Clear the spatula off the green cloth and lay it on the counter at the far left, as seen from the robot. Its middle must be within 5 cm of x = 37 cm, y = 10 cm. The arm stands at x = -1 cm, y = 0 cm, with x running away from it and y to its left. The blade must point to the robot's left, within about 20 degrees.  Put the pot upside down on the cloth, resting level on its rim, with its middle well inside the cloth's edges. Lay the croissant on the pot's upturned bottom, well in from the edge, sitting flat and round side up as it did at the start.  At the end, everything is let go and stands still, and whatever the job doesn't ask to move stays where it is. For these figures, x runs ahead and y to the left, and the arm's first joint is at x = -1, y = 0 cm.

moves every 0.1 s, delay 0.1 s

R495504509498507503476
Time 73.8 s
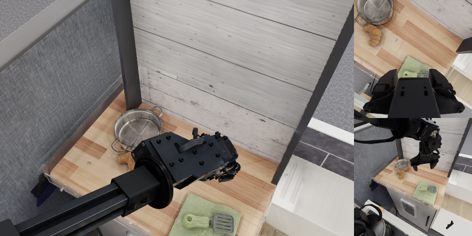C552 R509619314501593536400504492052

R491509518496513504476
R488512523495512505487
R487513523495512505500
R487512522495512504500
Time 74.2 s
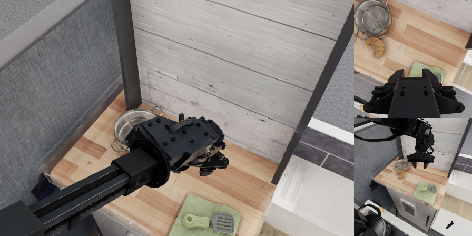C552 R505622320499595531401495512028

R487513522496512504500
R487513522496513505500
R488513521495513505500
R487514521495513505500
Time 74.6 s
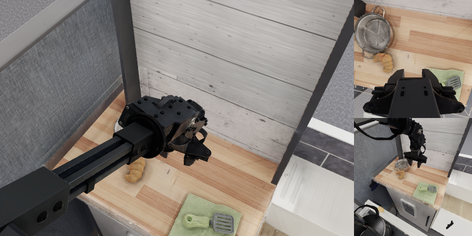C552 R500626328497597525407488534028

R487514520495513505500
R486513520495513505500
R486513520495513505500
R487514518494511505500
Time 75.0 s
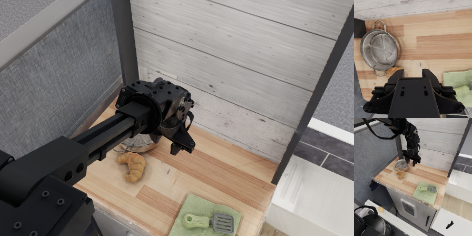C552 R495631337494598521419483556028

R489513516495510505500
R492510512496508503500
R494509509497505502500
R495509507498503502500
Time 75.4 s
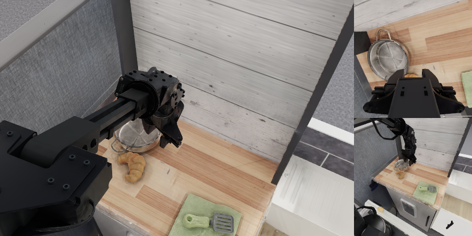C552 R491634343490598517429481568028

R495509505498503502500
R497508504498503501500
R497507505499503501500
R496506505499502501500
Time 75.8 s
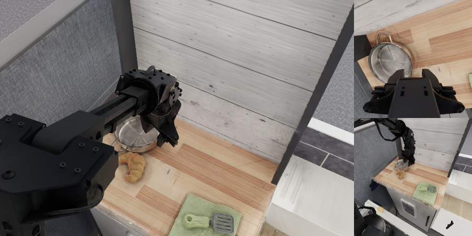C552 R490637345489598515432482571028

R497506505499503501500
R497505504
R499503502
hold
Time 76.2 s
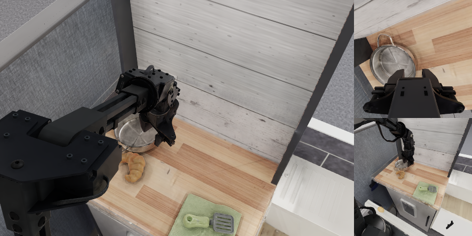C552 R489639347488598514435482574028

R500502500
R500502500
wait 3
R499508499
R498514499
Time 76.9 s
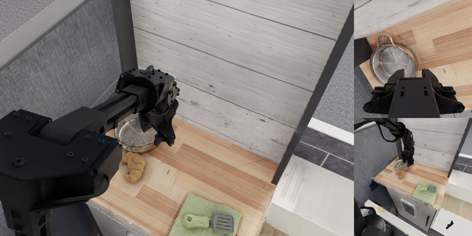C552 R489639347488598514435482574028

R498515499
R498511497
R498509498
R498509499
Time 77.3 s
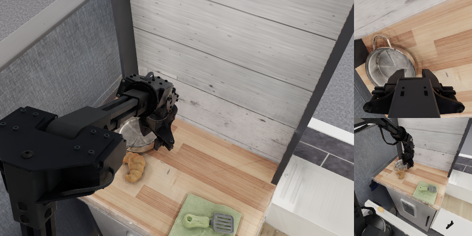C552 R488643347488598514436482574028

R498510499
R499510499
R499507499
R499506498
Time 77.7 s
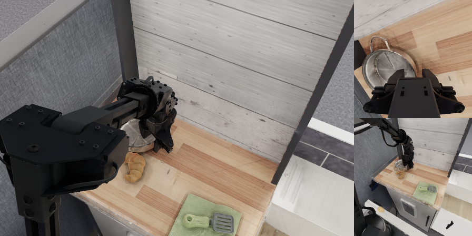C552 R488646348488598514436482575028

R498508498
R498507498
R499505498499499500493
R499503498500499500493
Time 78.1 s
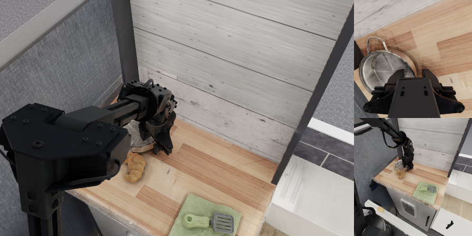C552 R488648348488598514436482575027

R499501498500499500486
R500501499500500500486
R500501498500499500489
R500500499500499500492
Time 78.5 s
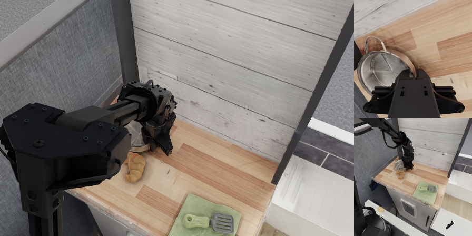C552 R488648348488598514436482575008

R500501499500500500495
R500500500500501500495
R500500500500500500495
R500500500500500500495
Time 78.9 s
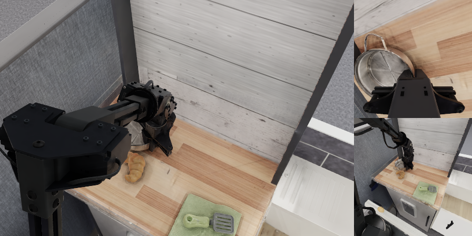C552 R488648347488598514436482574005

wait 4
R504485500
R508469501500499500495
R519470496500491499495
R531472495503485497495
R526480495502491498495
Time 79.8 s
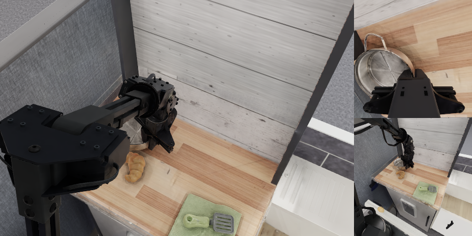C552 R489644345485598509428483567005

R529488494502492498495
R533493490502486498495
R527494492502490498495
R531497490500492498495
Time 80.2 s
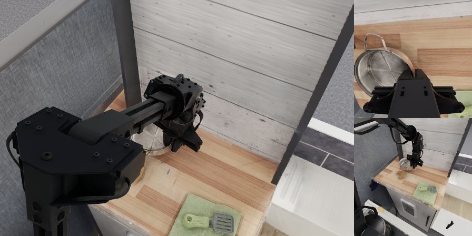C552 R500642342485599508417483553005

R534499489500486498495
R527499492500490499495
R527501490499492499495
R528502490499489499495
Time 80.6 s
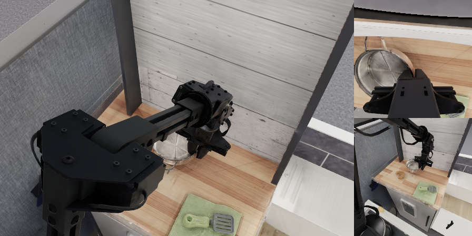C552 R510642339486599507409484539005

R527502490499490499495
R518501493499496500495
R513503495499497500495
R511506497499494499495
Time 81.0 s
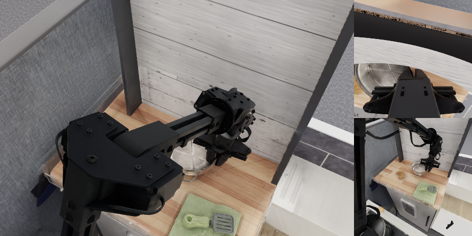C552 R518643336486599505405485528005

R511506496499495499495
R510505496500497500495
R510503498500498500495
R507503499
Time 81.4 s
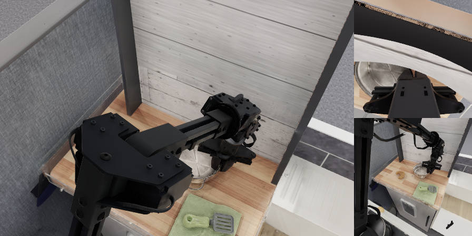C552 R520646334486599503403485521005

R503504500
R502505499
R502505499
R502503499500500499521
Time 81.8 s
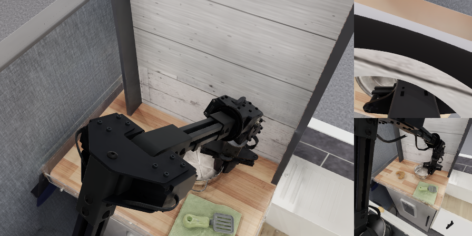C552 R521648334486599503403486521005

R502501498500500499521
R501500499500500500515
hold
R502499499
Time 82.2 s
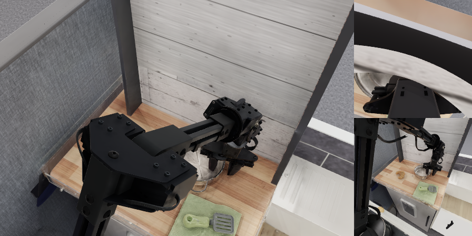C552 R521649334487599504403486521025

R502499499
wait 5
R501487500499503500517
R504474500499507499517
R502476497499513499509
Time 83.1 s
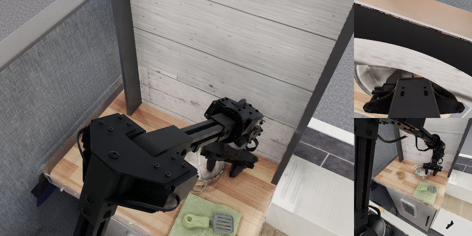C552 R521648333485599501404485523036

R501477496501517497500
R498481492500518497500
R496485488500518498500
R495489488500518497500
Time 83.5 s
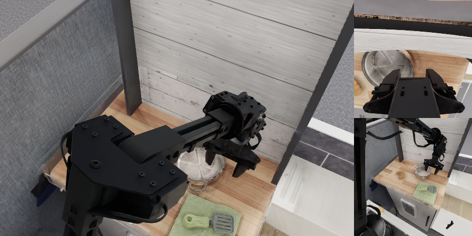C552 R521642331487599503412487545041

R495490487500519497500
R495490488500518497500
R495491488500518497500
R495492489501518496500
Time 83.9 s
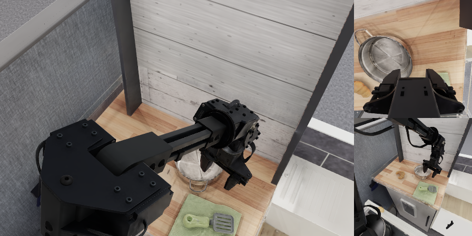C552 R518641325489599502427490567041

R495492488500518497500
R496492488500519497500
R495493488500518496500
R495493488501518496500
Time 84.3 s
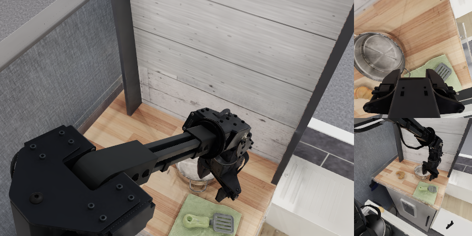C552 R516640320492600501447494585041

R494493488501518497500
R495492488500518497500
R495493488500518497500
R496494489501518496500
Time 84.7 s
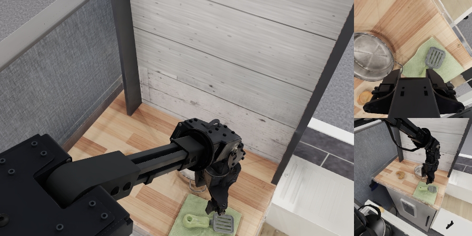C552 R513639315494600501471498596041

R495494490500515497500
R497494493501511497500
R498496495501508497500
R499498495501507498500
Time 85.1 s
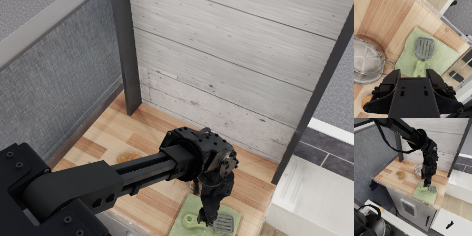C552 R511639311496600499490500600041

R499499496501506498500
R499499496501507497500
R498499495502507497500
R499497498502504498500
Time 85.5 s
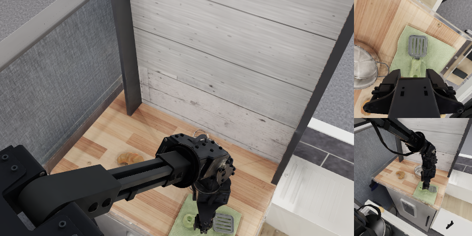C552 R510641309497600499499501600041

R501496500
R502496501
R501495501
R501495501
R502496501
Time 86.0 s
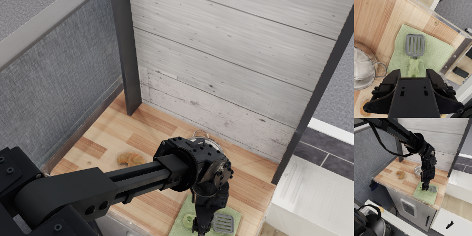C552 R510641308497600499501501600041

R501497501
R501498501
hold
hold
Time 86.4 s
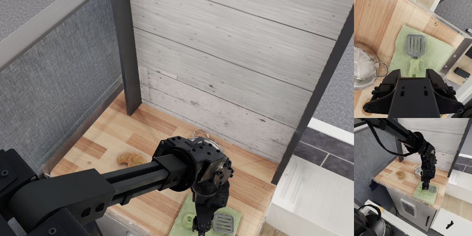C552 R510640308498600500502500600041

hold
R500507501
R500514500
R498516498
R497516497
R497517497497499502500
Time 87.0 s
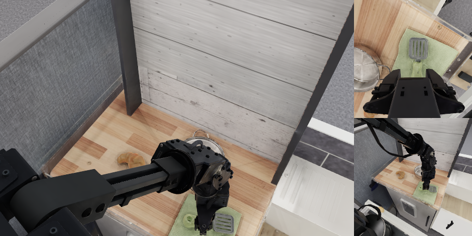C552 R511642309501600504502496600041

R497513497497500503500
R496512497497500503500
R497513498498500502500
R497514498498500502500
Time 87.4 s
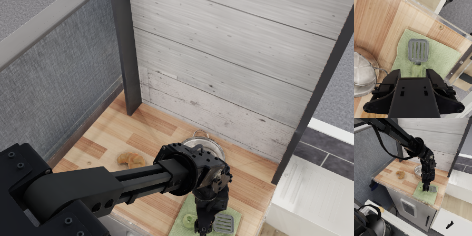C552 R511645309502600503502497600041

R496514497497500502500
R497512497497500503500
R497509497498499503493
R497507498498499502493
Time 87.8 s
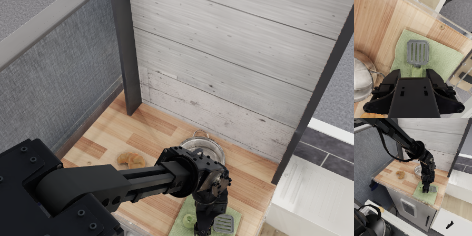C552 R511647309501600503503497600040

R497507498498500502486
R496507498498499502486
R497507497498499502486
R498504499498500502486
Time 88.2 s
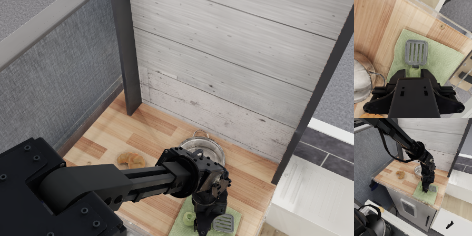C552 R511648309501600502503498600022

R498502499499500501488
R499502500500500501488
R499502500499500501493
R500501499499499500493
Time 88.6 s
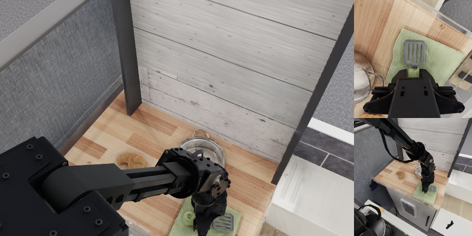C552 R511648309501600502503498600019

R499501499499500501493
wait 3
R501487502500498500490
R502474504500496500490
R500474506501489499490
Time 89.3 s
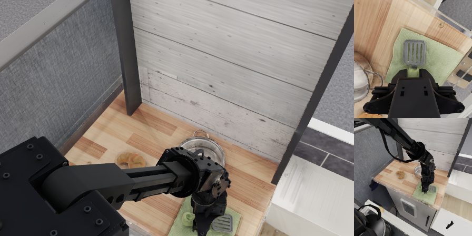C552 R510648308497600499502501600019

R501475509503483497490
R500476511503481497490
R498479515504481497490
R497483517504481497490
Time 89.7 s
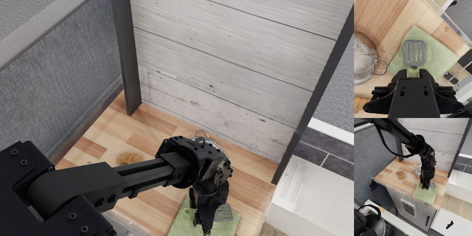C552 R509642309496600497479502598019

R496486517503481498490
R496488518503481498490
R495490518503481498490
R494492518503481499490
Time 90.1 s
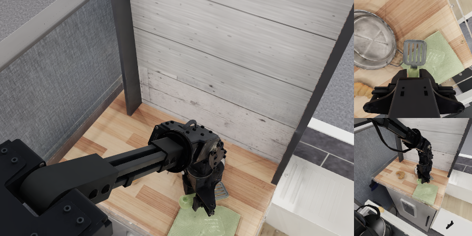C552 R508640315499600499453500588019

R494494517502480499490
R494496517501481499490
R493496517501481500490
R494496517501480500490
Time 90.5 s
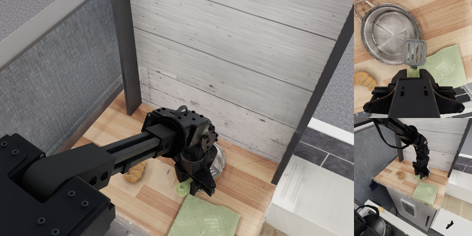C552 R506639321499600500430500572019

R494496517501481500490
R493496517501481500490
R493496517501481500490
R493496517501481500490
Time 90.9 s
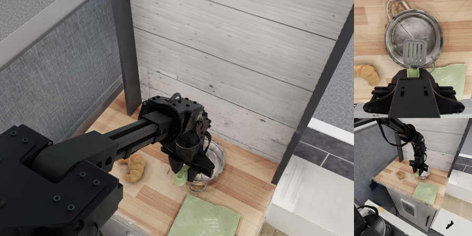C552 R504639327499600500413499549019

R493496516501481499490
R493496517501481500490
R493496517501480500490
R493496517501481500490
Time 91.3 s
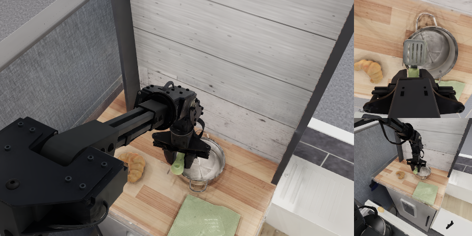C552 R502639333499600499403499523019

R493496516501481500490
R493496517501481500490
R493496517501481500490
R493496517501481500490
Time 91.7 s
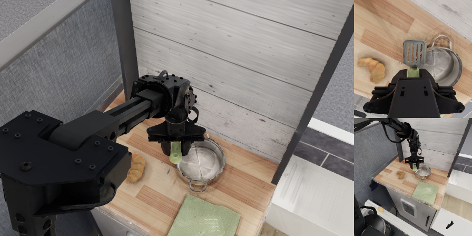C552 R500640339500600499400500495019

R493495516501481500490
R492496517501481500490
R492496517501481500490
R493497516502481500490
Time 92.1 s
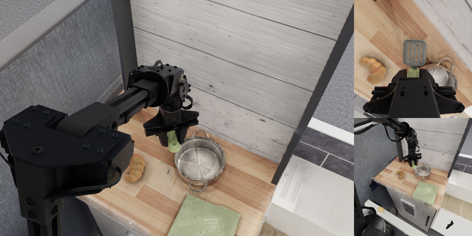C552 R497640345500600499405499468019

R492498516502482501490
R493500515501481500490
R493502515501481500490
R495506512501481500490
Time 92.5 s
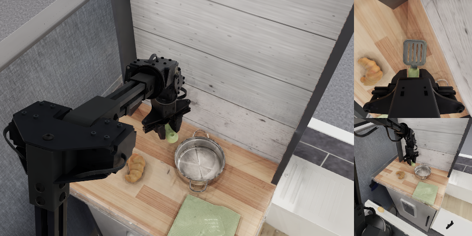C552 R495642350500600499418499443019

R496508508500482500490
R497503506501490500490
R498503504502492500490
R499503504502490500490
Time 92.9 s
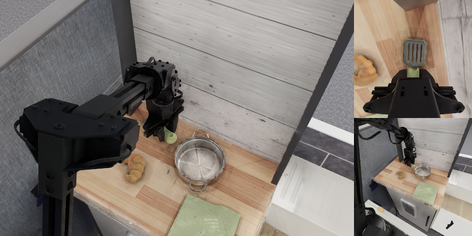C552 R494646352499600497432497427019

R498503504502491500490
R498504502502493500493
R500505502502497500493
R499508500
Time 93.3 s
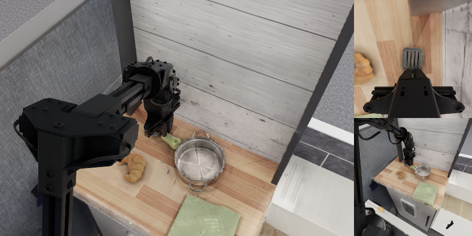C552 R494646354500600500441500419002

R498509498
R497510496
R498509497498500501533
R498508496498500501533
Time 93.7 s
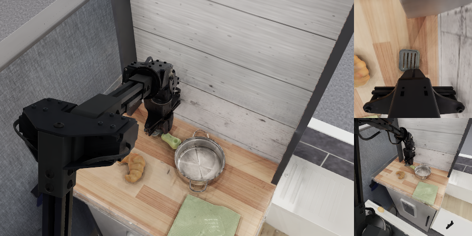C552 R494646355501600504441504419005

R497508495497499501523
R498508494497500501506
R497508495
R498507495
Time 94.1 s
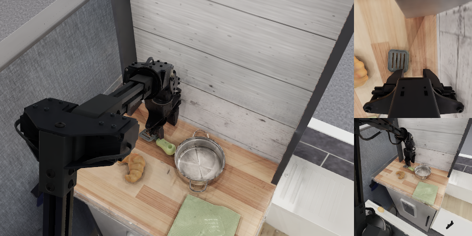C552 R494647355501600504441504419031

R499507494
R498508494
R498507494
R498507494497500501500
R498507495
R498508494497500501500
R498507494
R497507495497500501500
R498508494497500501500
R498507494
R498508494
R497507495497499501500
R498507494
R498508494
R500494495
R500481496497500501500
R502482493498502501510
R504486492501504500509
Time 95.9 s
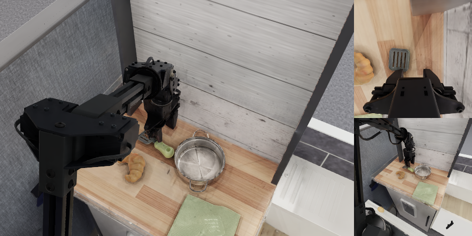C552 R493647353499600498441498419034

R504486493502504499505
R503484493502503499500
R504483495503504499500
R504483496504504499500
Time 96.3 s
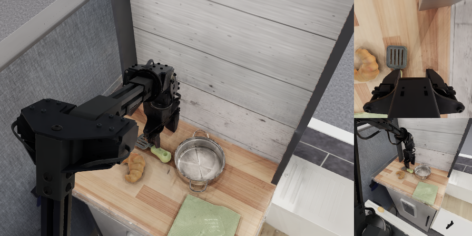C552 R493646350498600496439496421041

R504484495503503499500
R504484495503503499500
R503485498503503499500
R503486500504502499500
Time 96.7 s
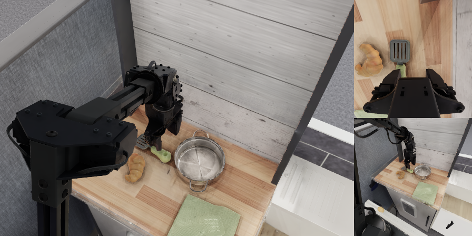C552 R494645348498600496437496423041

R502487501504501499500
R501487502503501499500
R502488502503501499500
R502488502504501499500
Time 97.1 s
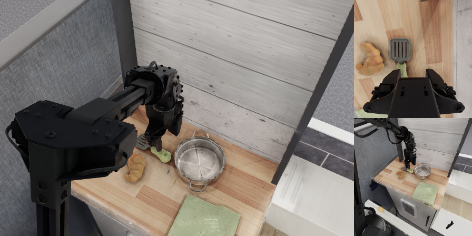C552 R495644347498600496436496423041

R501491501
R500495500
hold
hold
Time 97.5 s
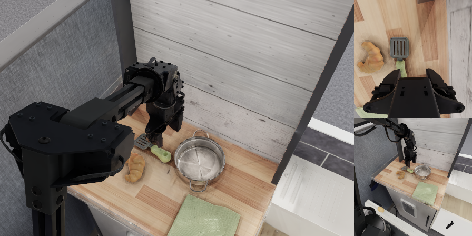C552 R495642348499600499436499423041

hold
R494501493500499500493
R489502486500498500493
R491508489
R495512495
R498513497
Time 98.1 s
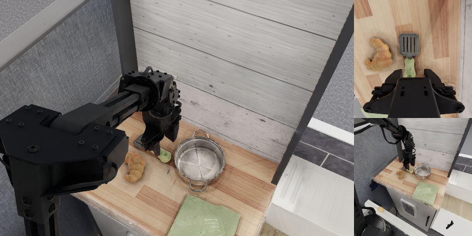C552 R493643343499600498436498423035

R498513498
R498512500
R499512500
R498513499
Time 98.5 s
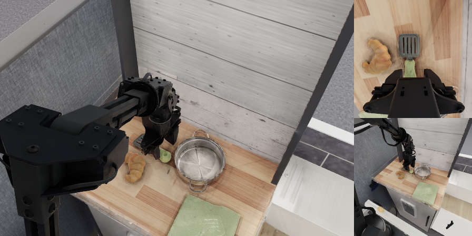C552 R493645343500600501435501424035

R498515498
R498516498
R497513498498498501500
R498510498498498500493
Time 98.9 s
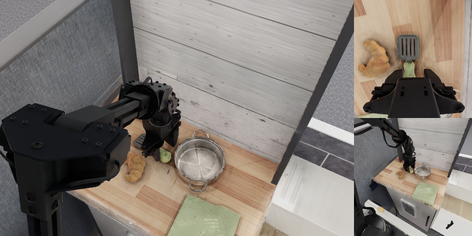C552 R493648343500600501435501424035

R498508499498499500493
R499508499498499500486
R498508499498499501486
R498508499498498501486
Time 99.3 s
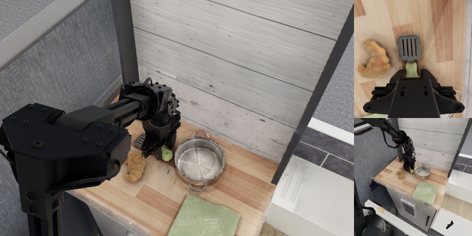C552 R493648343500600501435501424022

R499506499498499500487
R499506499498499500493
R499505499499499500493
R499504499499500501493
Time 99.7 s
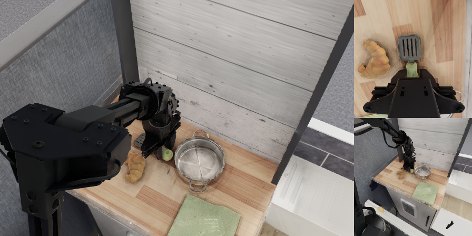C552 R493648343500600501435501424021

R499505499
R499503499
R499503499
R499503499
R500504498
R500502499
R499503499
R499503499
R500503499
R500503499
R500503499
R500503499
R499503499
R499503499499500500514
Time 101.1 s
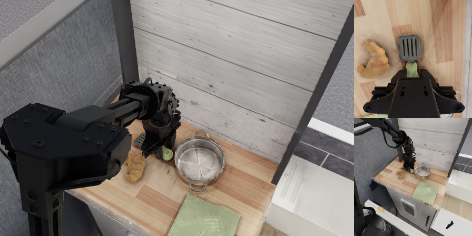C552 R493648343500600501435501424021

R499503499499500500510
R500502499499500500505
R501497500
R501497500
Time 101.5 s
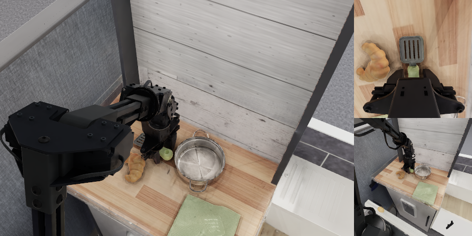C552 R493650343499600499436499424030

R500498500
R499497502
R498498505
R498498504500499500493
R498499502500499500493
R499499502500500500486
R499499501500500500486
R500498502501500500487
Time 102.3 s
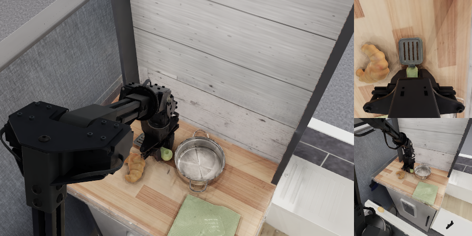C552 R492650343499600500436499423021

R499499501500500500493
R499499501500499500493
R500499501500500500493
R500498501
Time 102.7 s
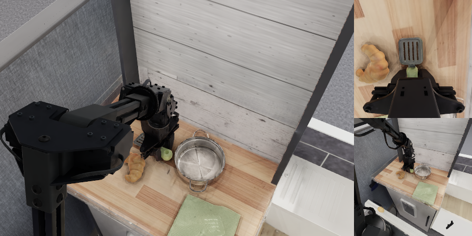C552 R492650343499600500436499423020

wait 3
R501489504
R501480505500499500490
R502485514501498500490
R503492520502497499490
R502497518502497499490
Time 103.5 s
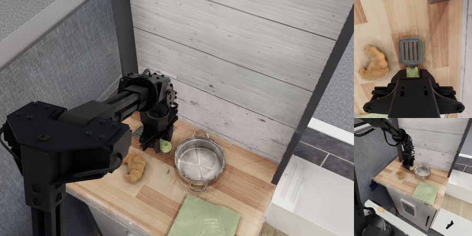C552 R492646347499600499437499422020

R501504511
R501506507
R502505505500499500490
R501504505
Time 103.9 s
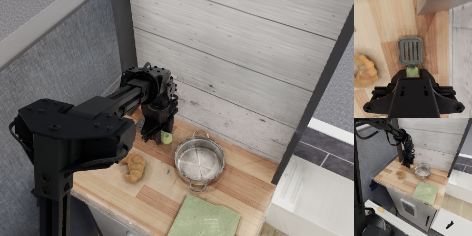C552 R492648351499600500438499421020

R501504502
R501505500
R501505499
R501503499
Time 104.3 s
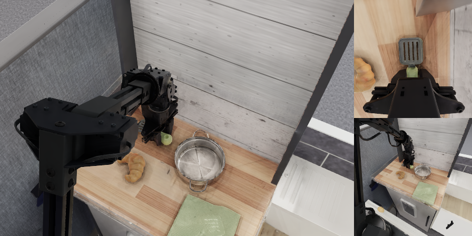C552 R492650352499600499439498421020

R502500500501499500514
R502500500501499500514
R501500500501499500510
hold
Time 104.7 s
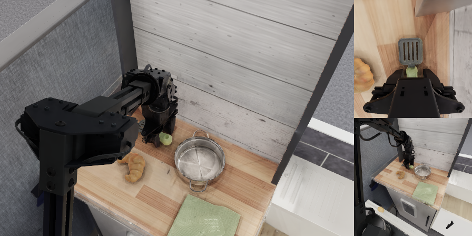C552 R492650352499600499439499421032

R502500499
hold
R502501499
hold
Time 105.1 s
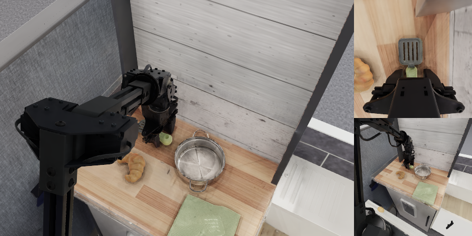C552 R492650352499600500440499420033

hold
hold
hold
hold
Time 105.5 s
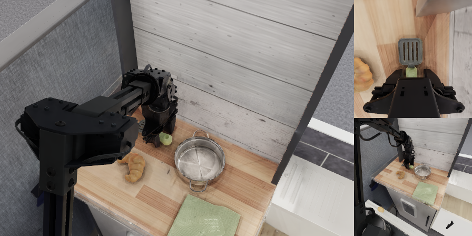C552 R492650352499600500440499420033

R502487498502503501516
R504473496504506502516
R506473491508510504509
R509472491514514505500
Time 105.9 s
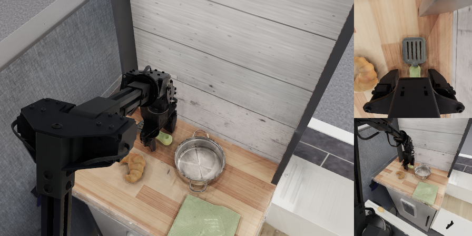C552 R491648351496600502438499422048

R512477487515516505500
R514482484515515504500
R513483483515514504500
R513484483514515505500
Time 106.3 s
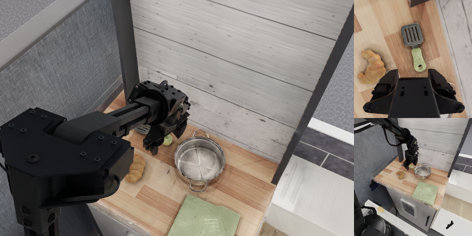C552 R495644345490597521423506437049

R514485483514515505500
R515485483515515504500
R515486482514516504500
R514486482514516504500
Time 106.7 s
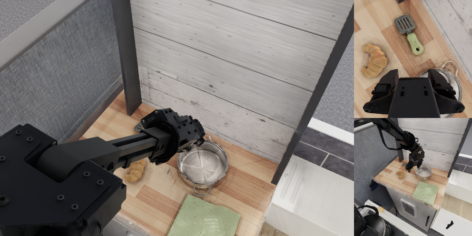C552 R498641338488591540411508455049

R513486482514515505500
R513486483515515505500
R514486483515515504500
R514487482514515504500
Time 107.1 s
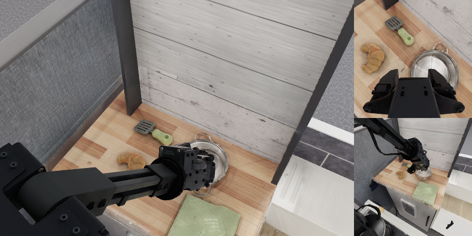C552 R502639331491580559403507476049

R513487484513514504500
R511488486512512504500
R508489490511509503500
R505490496507504501500
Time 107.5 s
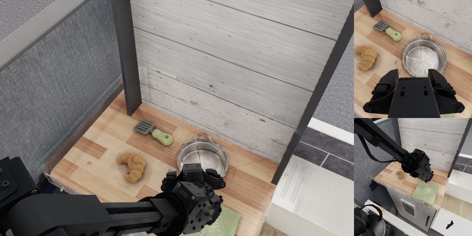C552 R507638324499571570400503496049

R504493498506503500500
R505494499507503500500
R504496498507504501500
R505498498506504501500
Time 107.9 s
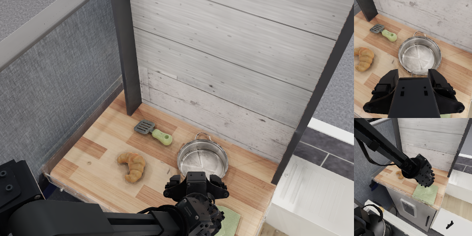C552 R509637322503567574400502502049

R504499498506503502500
R504500498506504502500
R503500499504502502500
R502498501
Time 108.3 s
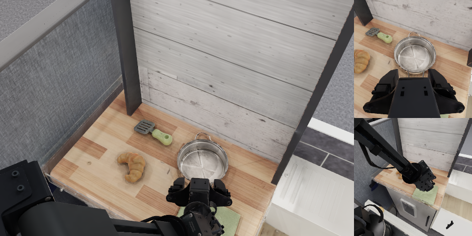C552 R510638320506563578400501507049

R501497503
R501497503
R501496503
R501497502
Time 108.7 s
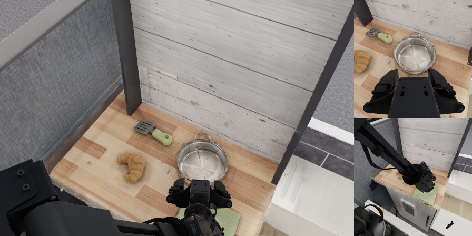C552 R510638320506562578400500507049

R502498501
hold
hold
R491497506500502499500
R484497509500504499500
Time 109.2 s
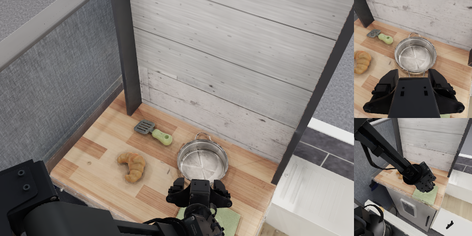C552 R510637321507561579400499509049

R483497507
R484495506499500498500
R488494506
R487495506500501498500
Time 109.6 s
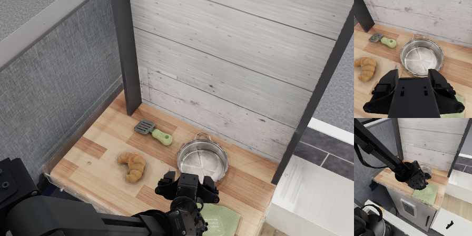C552 R505638323509562578401497514049

R489495505
R490495504
R492495503501500497500
R492495503501501498500
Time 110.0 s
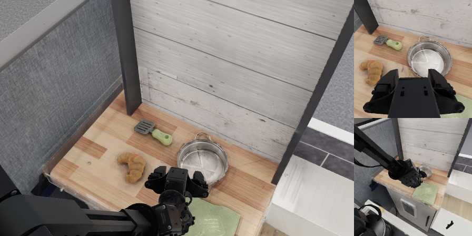C552 R502637325511561578401497516049

R491496502500501499500
R493496502
R496496500
R498496499
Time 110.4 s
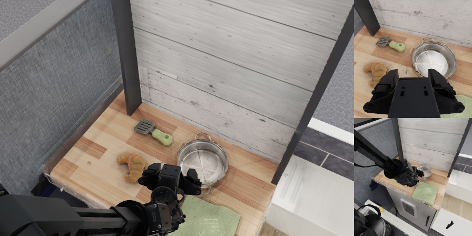C552 R499637326512561578402497517049

R499496499
R499497499
R499496500
R500498500
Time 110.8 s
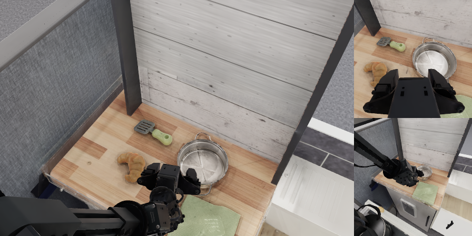C552 R499637326512561578401498517049

R500498500
hold
hold
hold
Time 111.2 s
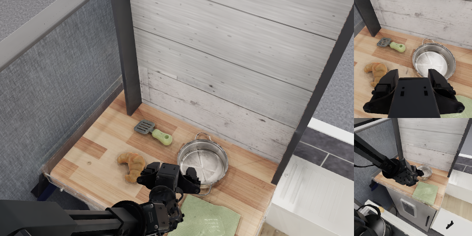C552 R499636326512561578401498517049

hold
R513501493500497500500
R526502487500493500500
R525502490
R525505491500500501500
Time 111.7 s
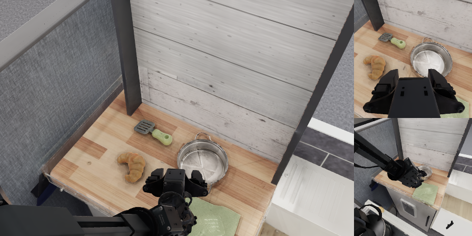C552 R503636323508561579400502508049

R522507490500496502500
R524508489500497503500
R515506493
R508510500
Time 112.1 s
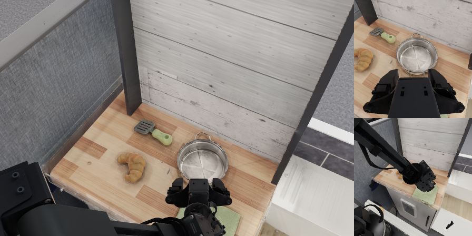C552 R510637320504562579400502503049

R503513506
R501514507
R501512505
R501510504
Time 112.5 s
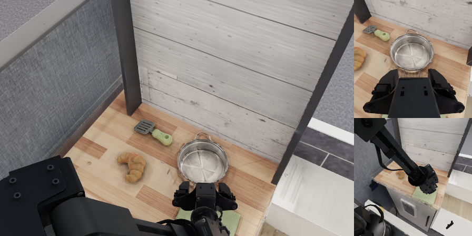C552 R512640320505562578400501505049

R500510505
R501510506
R500510506
R500508505
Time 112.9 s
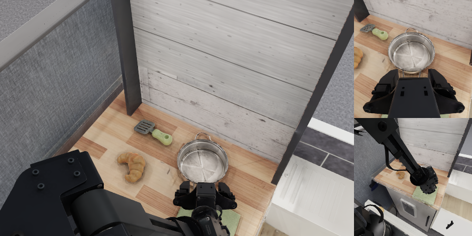C552 R512642322504562578400501505049

R499507502500500501493
R500504502501500501493
R500504501500499502486
R499504501500499502486
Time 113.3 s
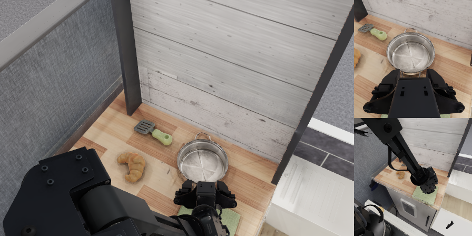C552 R513643323505561579400501506041

R500504501500500502486
R500503501500500501486
R500502500500499501493
R500502500500500501493
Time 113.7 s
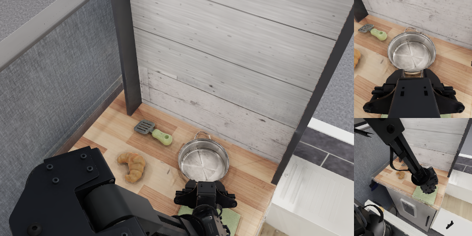C552 R513644323504561579400500505032

R500502500500500500493
hold
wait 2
R500493499
R501484499
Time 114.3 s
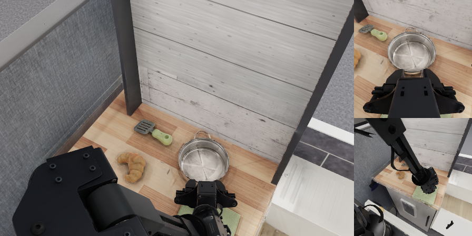C552 R513644323504561579400500505032

R501474501493498500490
R504467502486496497490
R507461506485495493490
R507458509487494493490
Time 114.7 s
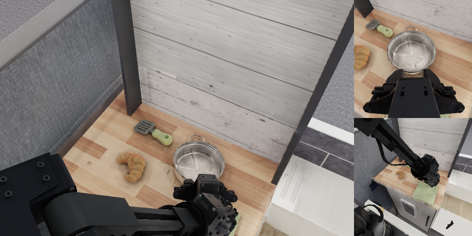C552 R511639321495575566400492501032

R506461509488494493490
R504465508488494494490
R502471506487493495490
R503475505487493495490
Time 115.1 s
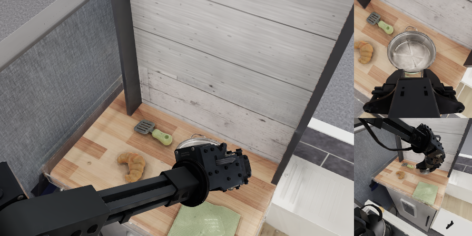C552 R513630323493589545400495495032

R503478503486494495490
R502481502486494495490
R501482501486494496490
R501485499484494497490
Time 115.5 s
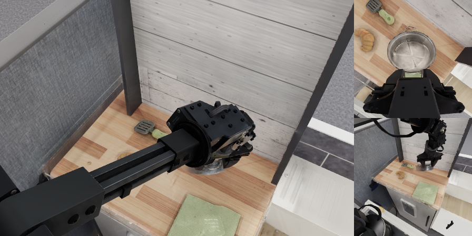C552 R514622322495597523401498487032

R501485498484494496490
R501484498485494495490
R500484497485495495490
R501485497485495495490
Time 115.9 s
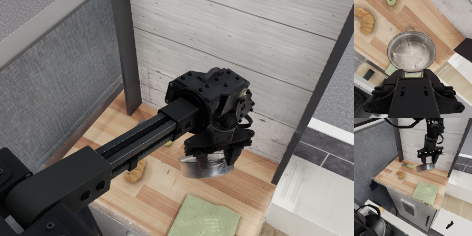C552 R515618320499600497402498479032

R500486496484495495490
R499487496484495495490
R498489495485495495490
R499489495485495494490
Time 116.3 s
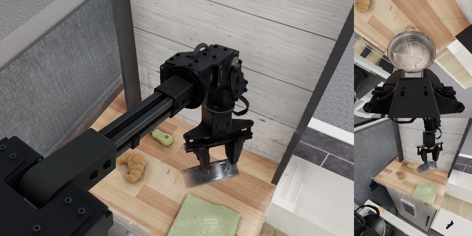C552 R516614317505596473404498472032

R499491493484494494490
R498492494485495493490
R497495493485495493490
R496496493485495493490
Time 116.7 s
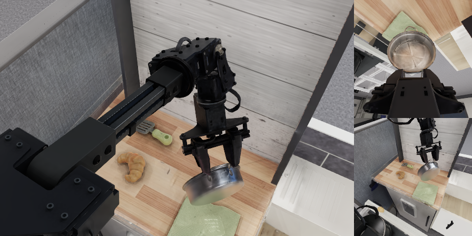C552 R516612313516586452406498465032

R495497492484495493490
R496498492484495493490
R496501492483495493490
R495501492483495492490
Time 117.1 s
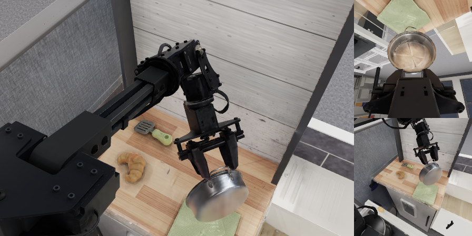C552 R515611310528571436409499459032

R494502493484495491490
R495503494484495491490
R495509495484495492490
R495515495484495491490
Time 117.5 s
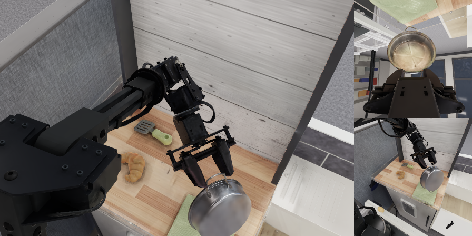C552 R514613308540551424412499453032

R494519496484494491490
R494520497484494491490
R494522499484495490490
R494523500483495489490
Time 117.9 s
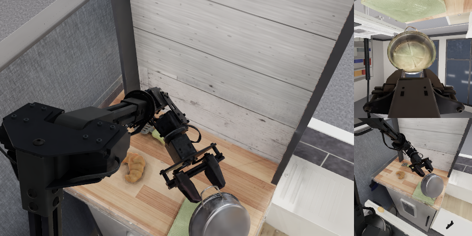C552 R513622307551527418415500447032

R492523505491497495490
R491521510499499501490
R491518512504499502490
R492518512506500503490
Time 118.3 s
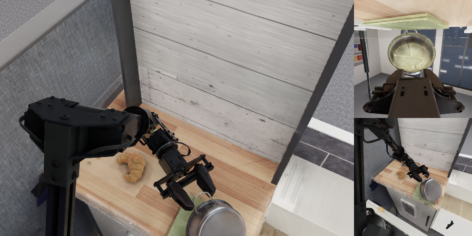C552 R510630308556513418417499444032

R493519511506499504490
R494519510506500504490
R496512506505500502490
R497511505505500502490
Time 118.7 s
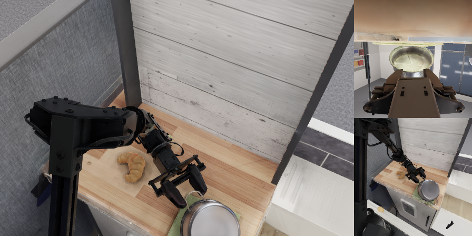C552 R508637312555519419417498444032

R497512505505500502490
R497513505505500502490
R497509504504500502490
R498507503504500501490
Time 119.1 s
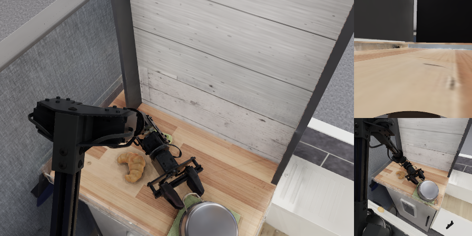C552 R507640313555522419418498444032

R498508503505500501490
R498509504504500502490
R498509503504500502490
R499509503504500502490
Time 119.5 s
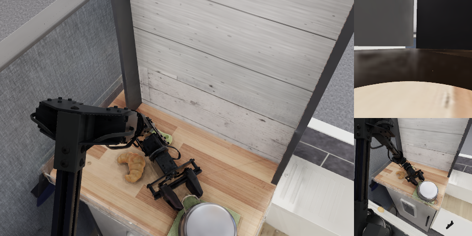C552 R507643313554524420418498443031

R499506503504500501490
R499503503504500500514
R499501503503500500513
R499501502503500501509
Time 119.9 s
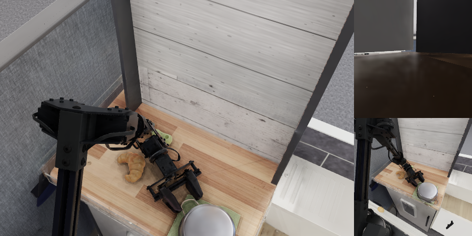C552 R506645313554526420418498443038

R499501502
R499501502
R499501502
R499501502
hold
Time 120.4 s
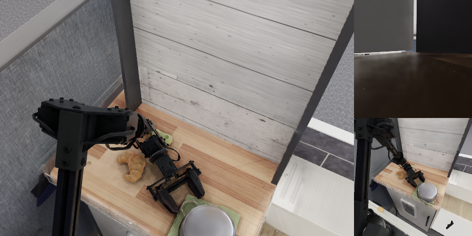C552 R506645313554526420417499444043

hold
hold
hold
R496491506503501502506
R492481512506501504506
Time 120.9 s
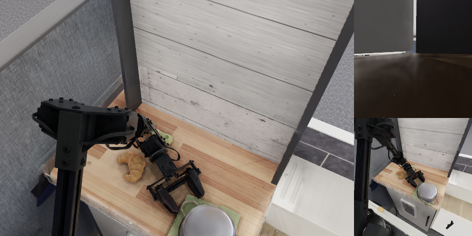C552 R506645314553528420417499444044

R490483514511501506500
R490484513515501507500
R490486510516501508500
R491487509516502508500
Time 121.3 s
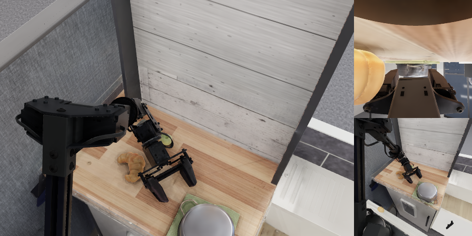C552 R501643319547547426416499446048

R490488507515502508500
R490489506515502508500
R489490506515501508500
R490490506514501508500
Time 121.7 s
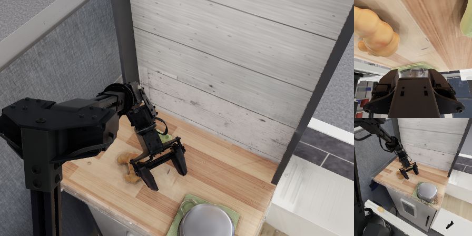C552 R496642324537571440414501448048

R490490505514502508500
R491491506515502508500
R491491504514501509500
R492491504514501509500
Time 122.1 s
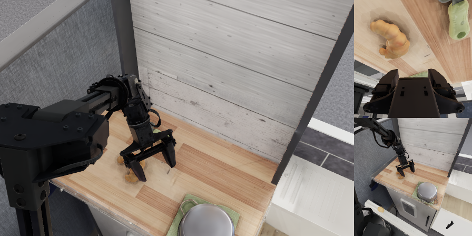C552 R491642328525587458413501450048

R492492504514502508500
R491492504514502508500
R492493503513502508500
R494493502511501507500
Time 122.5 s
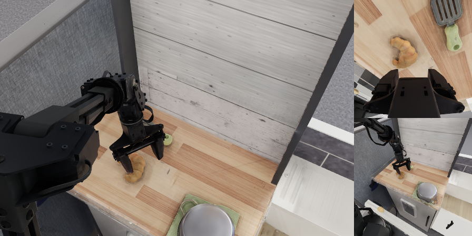C552 R485641333511597479413500451048

R497494500508501505500
R499496498505501503500
R498498498504501502500
R497499498503501503500
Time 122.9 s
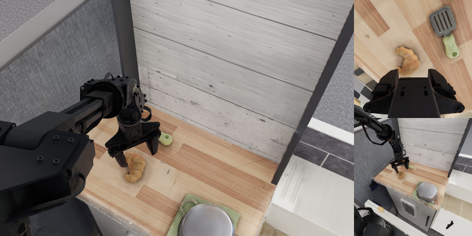C552 R482641335503600492412499453048

R497500498503500503500
R498500499504500502500
R500498496
R501497494
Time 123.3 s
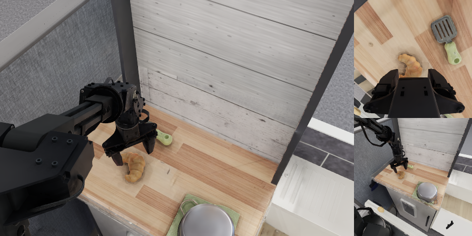C552 R480642337499600499412499453048

R502496494
R502496495
R502496495
R502497495
R502498496
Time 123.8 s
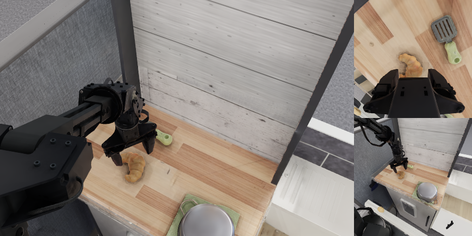C552 R480641337499600500412499453048

R502499497
R501499499
hold
hold
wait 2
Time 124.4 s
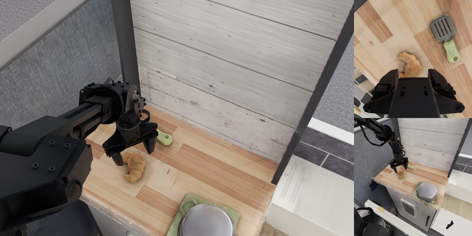C552 R480641336499600500411499453048

hold
R501507499
R502513499
R502516499
R502515500
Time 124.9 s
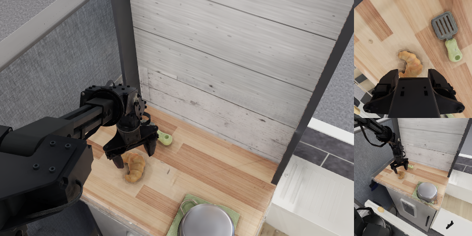C552 R481642336499600500412500453048

R501516499
R500513499
R500513499
R500514500
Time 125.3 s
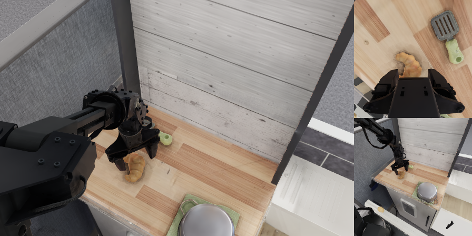C552 R481644336500600501412500453048

R500515499
R500515499
R500511500499500501494
R500509499498500501494
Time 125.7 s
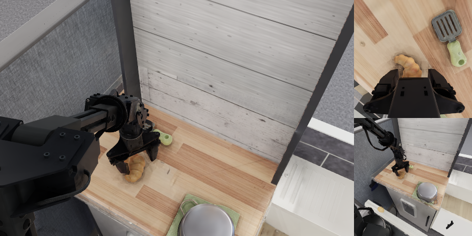C552 R481647336500600501412500453048

R499507499499501500488
R499507500499500500488
R499508500499500500488
R499507500499501500488
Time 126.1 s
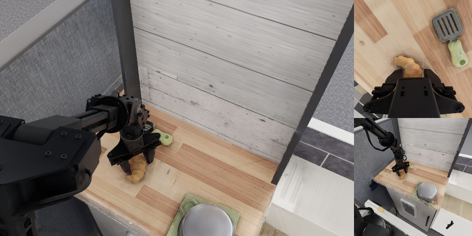C552 R481648336500600501412500453033

R499506500499500500488
R499505500499500501488
R500504500499500500488
R500504500499500500494
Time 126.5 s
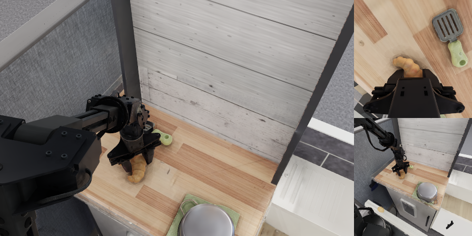C552 R481648336500600501412500453029

R500503500499500500494
R501503500500500500494
R500503499499500500504
R500503499
R499503500
R499503499
R500503500
R500502500
R500503499
R500503499
R500503499
R500503499
R500503500
R500503499
R500503499500500501514
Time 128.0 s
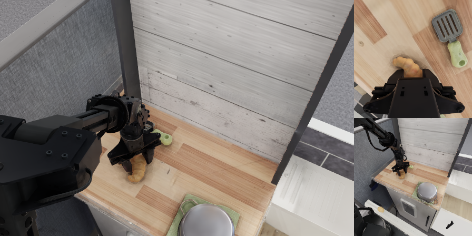C552 R482648336500600501412500453029

R500503500500500501508
R500502499
R500496500
R499497500
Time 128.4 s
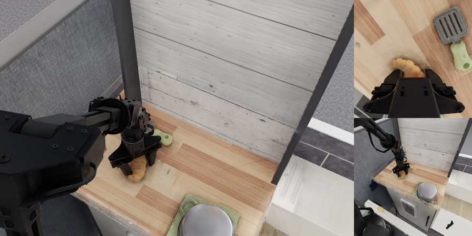C552 R482650336499600500412499453038

R500497500
R500498499
R500497502
R501497504
R501497504501500499494
R501498502500500500494
R501498502500499500487
R500498502500500500487
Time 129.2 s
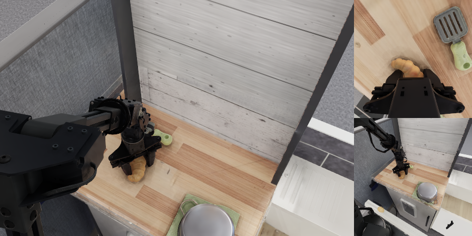C552 R482650336499600499412499453032

R500498502501500499487
R501498502501500499487
R501499501500499500494
R501499502500500500494
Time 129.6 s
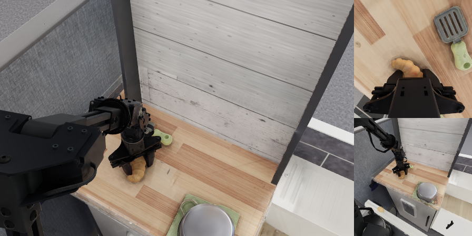C552 R482650336499600499412499453030

R501499501500500500494
R500500500500500500504
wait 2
R500486501
R500473501
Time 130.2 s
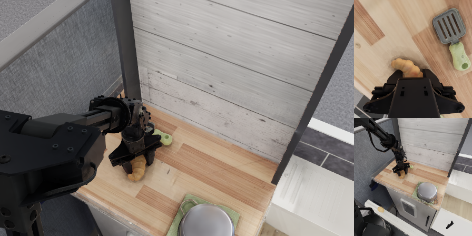C552 R481649336499600498412498453030

R506461498
R510450495504500499500
R519466486504500499500
R525483479504500499500
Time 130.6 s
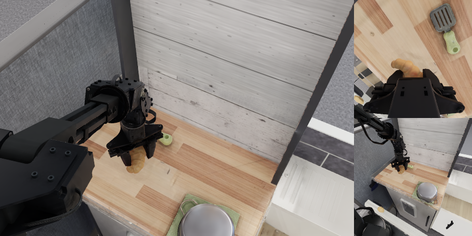C552 R483637333498600496412496453030

R527492474502502499500
R527496473502502499500
R526497473
R527497473
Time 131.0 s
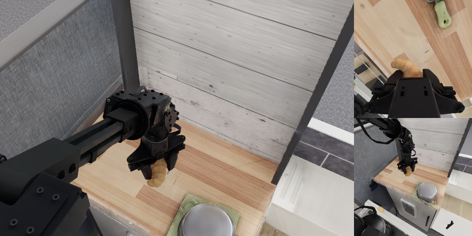C552 R493635323497600496412496452030

R527498474503502499500
R528498474503502499500
R526498474502502499500
R524499476502502498500
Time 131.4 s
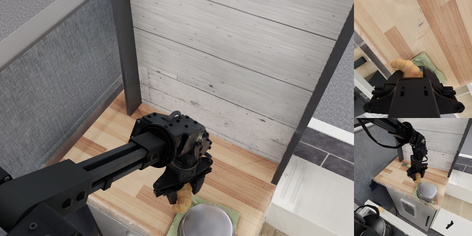C552 R504635313497600497413495452030

R521500479502502498500
R518500483502502498500
R512499488
R508503491
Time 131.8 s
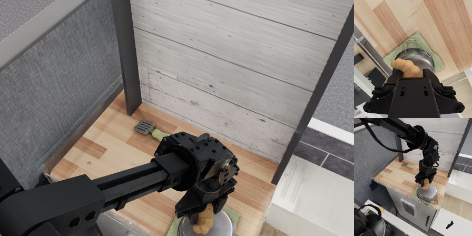C552 R511636306497600498412496453030

R507506493
R506507494
R505506495
R503506495
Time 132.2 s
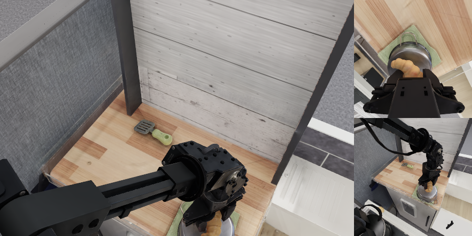C552 R514637303499600500411499453030

R502508497
R500510497
R498511498
R499509498
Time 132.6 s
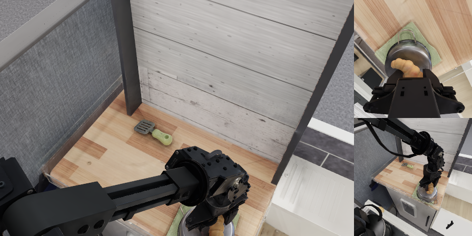C552 R515639303500600500411500454030

R499506498500500501514
R499504499500499501509
R499503499
R499503499
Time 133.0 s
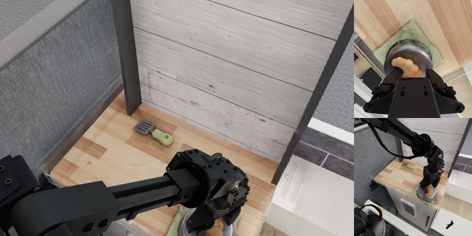C552 R515640302499600500412499453040

R499503499
R499502499
hold
hold
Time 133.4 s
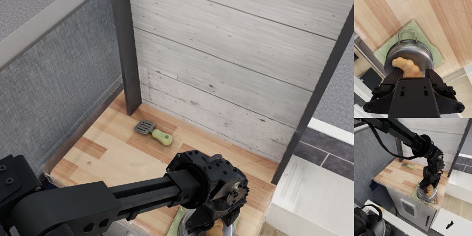C552 R515640302499600500412499453039

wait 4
R501482503
R502465505
R505452510
R509442515502500496500
R506462510502501496500
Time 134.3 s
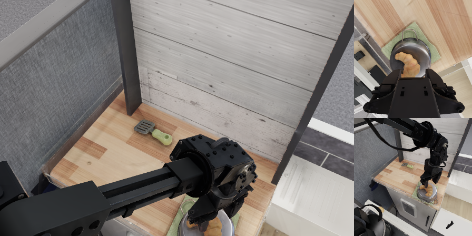C552 R516630303495600497412494453039

R502483505502500496500
R499492501
R500493500
R500492500
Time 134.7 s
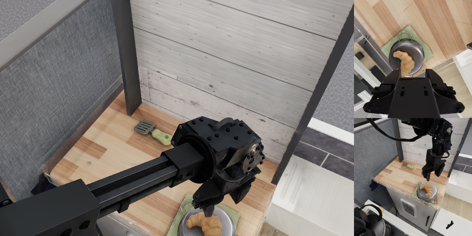C552 R517625305496600499411496454039

R500492501
R500494501
R500496501
R500498500
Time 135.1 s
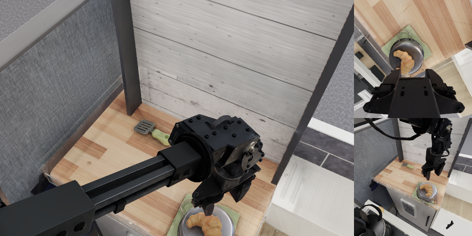C552 R517623305498600499411498454039

hold
hold
hold
hold
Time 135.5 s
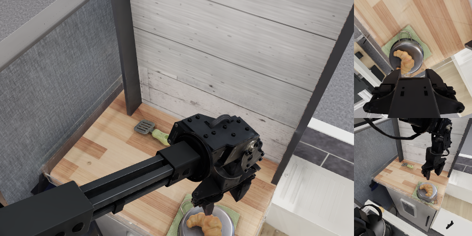C552 R517623305498600499411498454039

hold
hold
hold
hold
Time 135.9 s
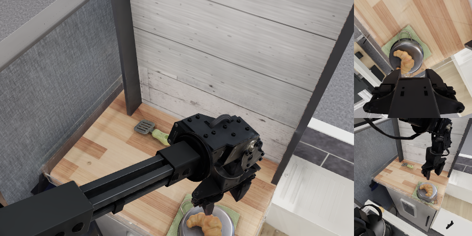C552 R517623305498600499411498454039

hold
hold
hold
hold
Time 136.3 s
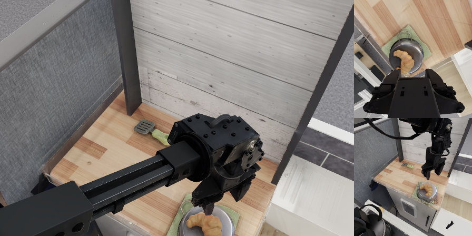C552 R517623305498600499411498454039

done
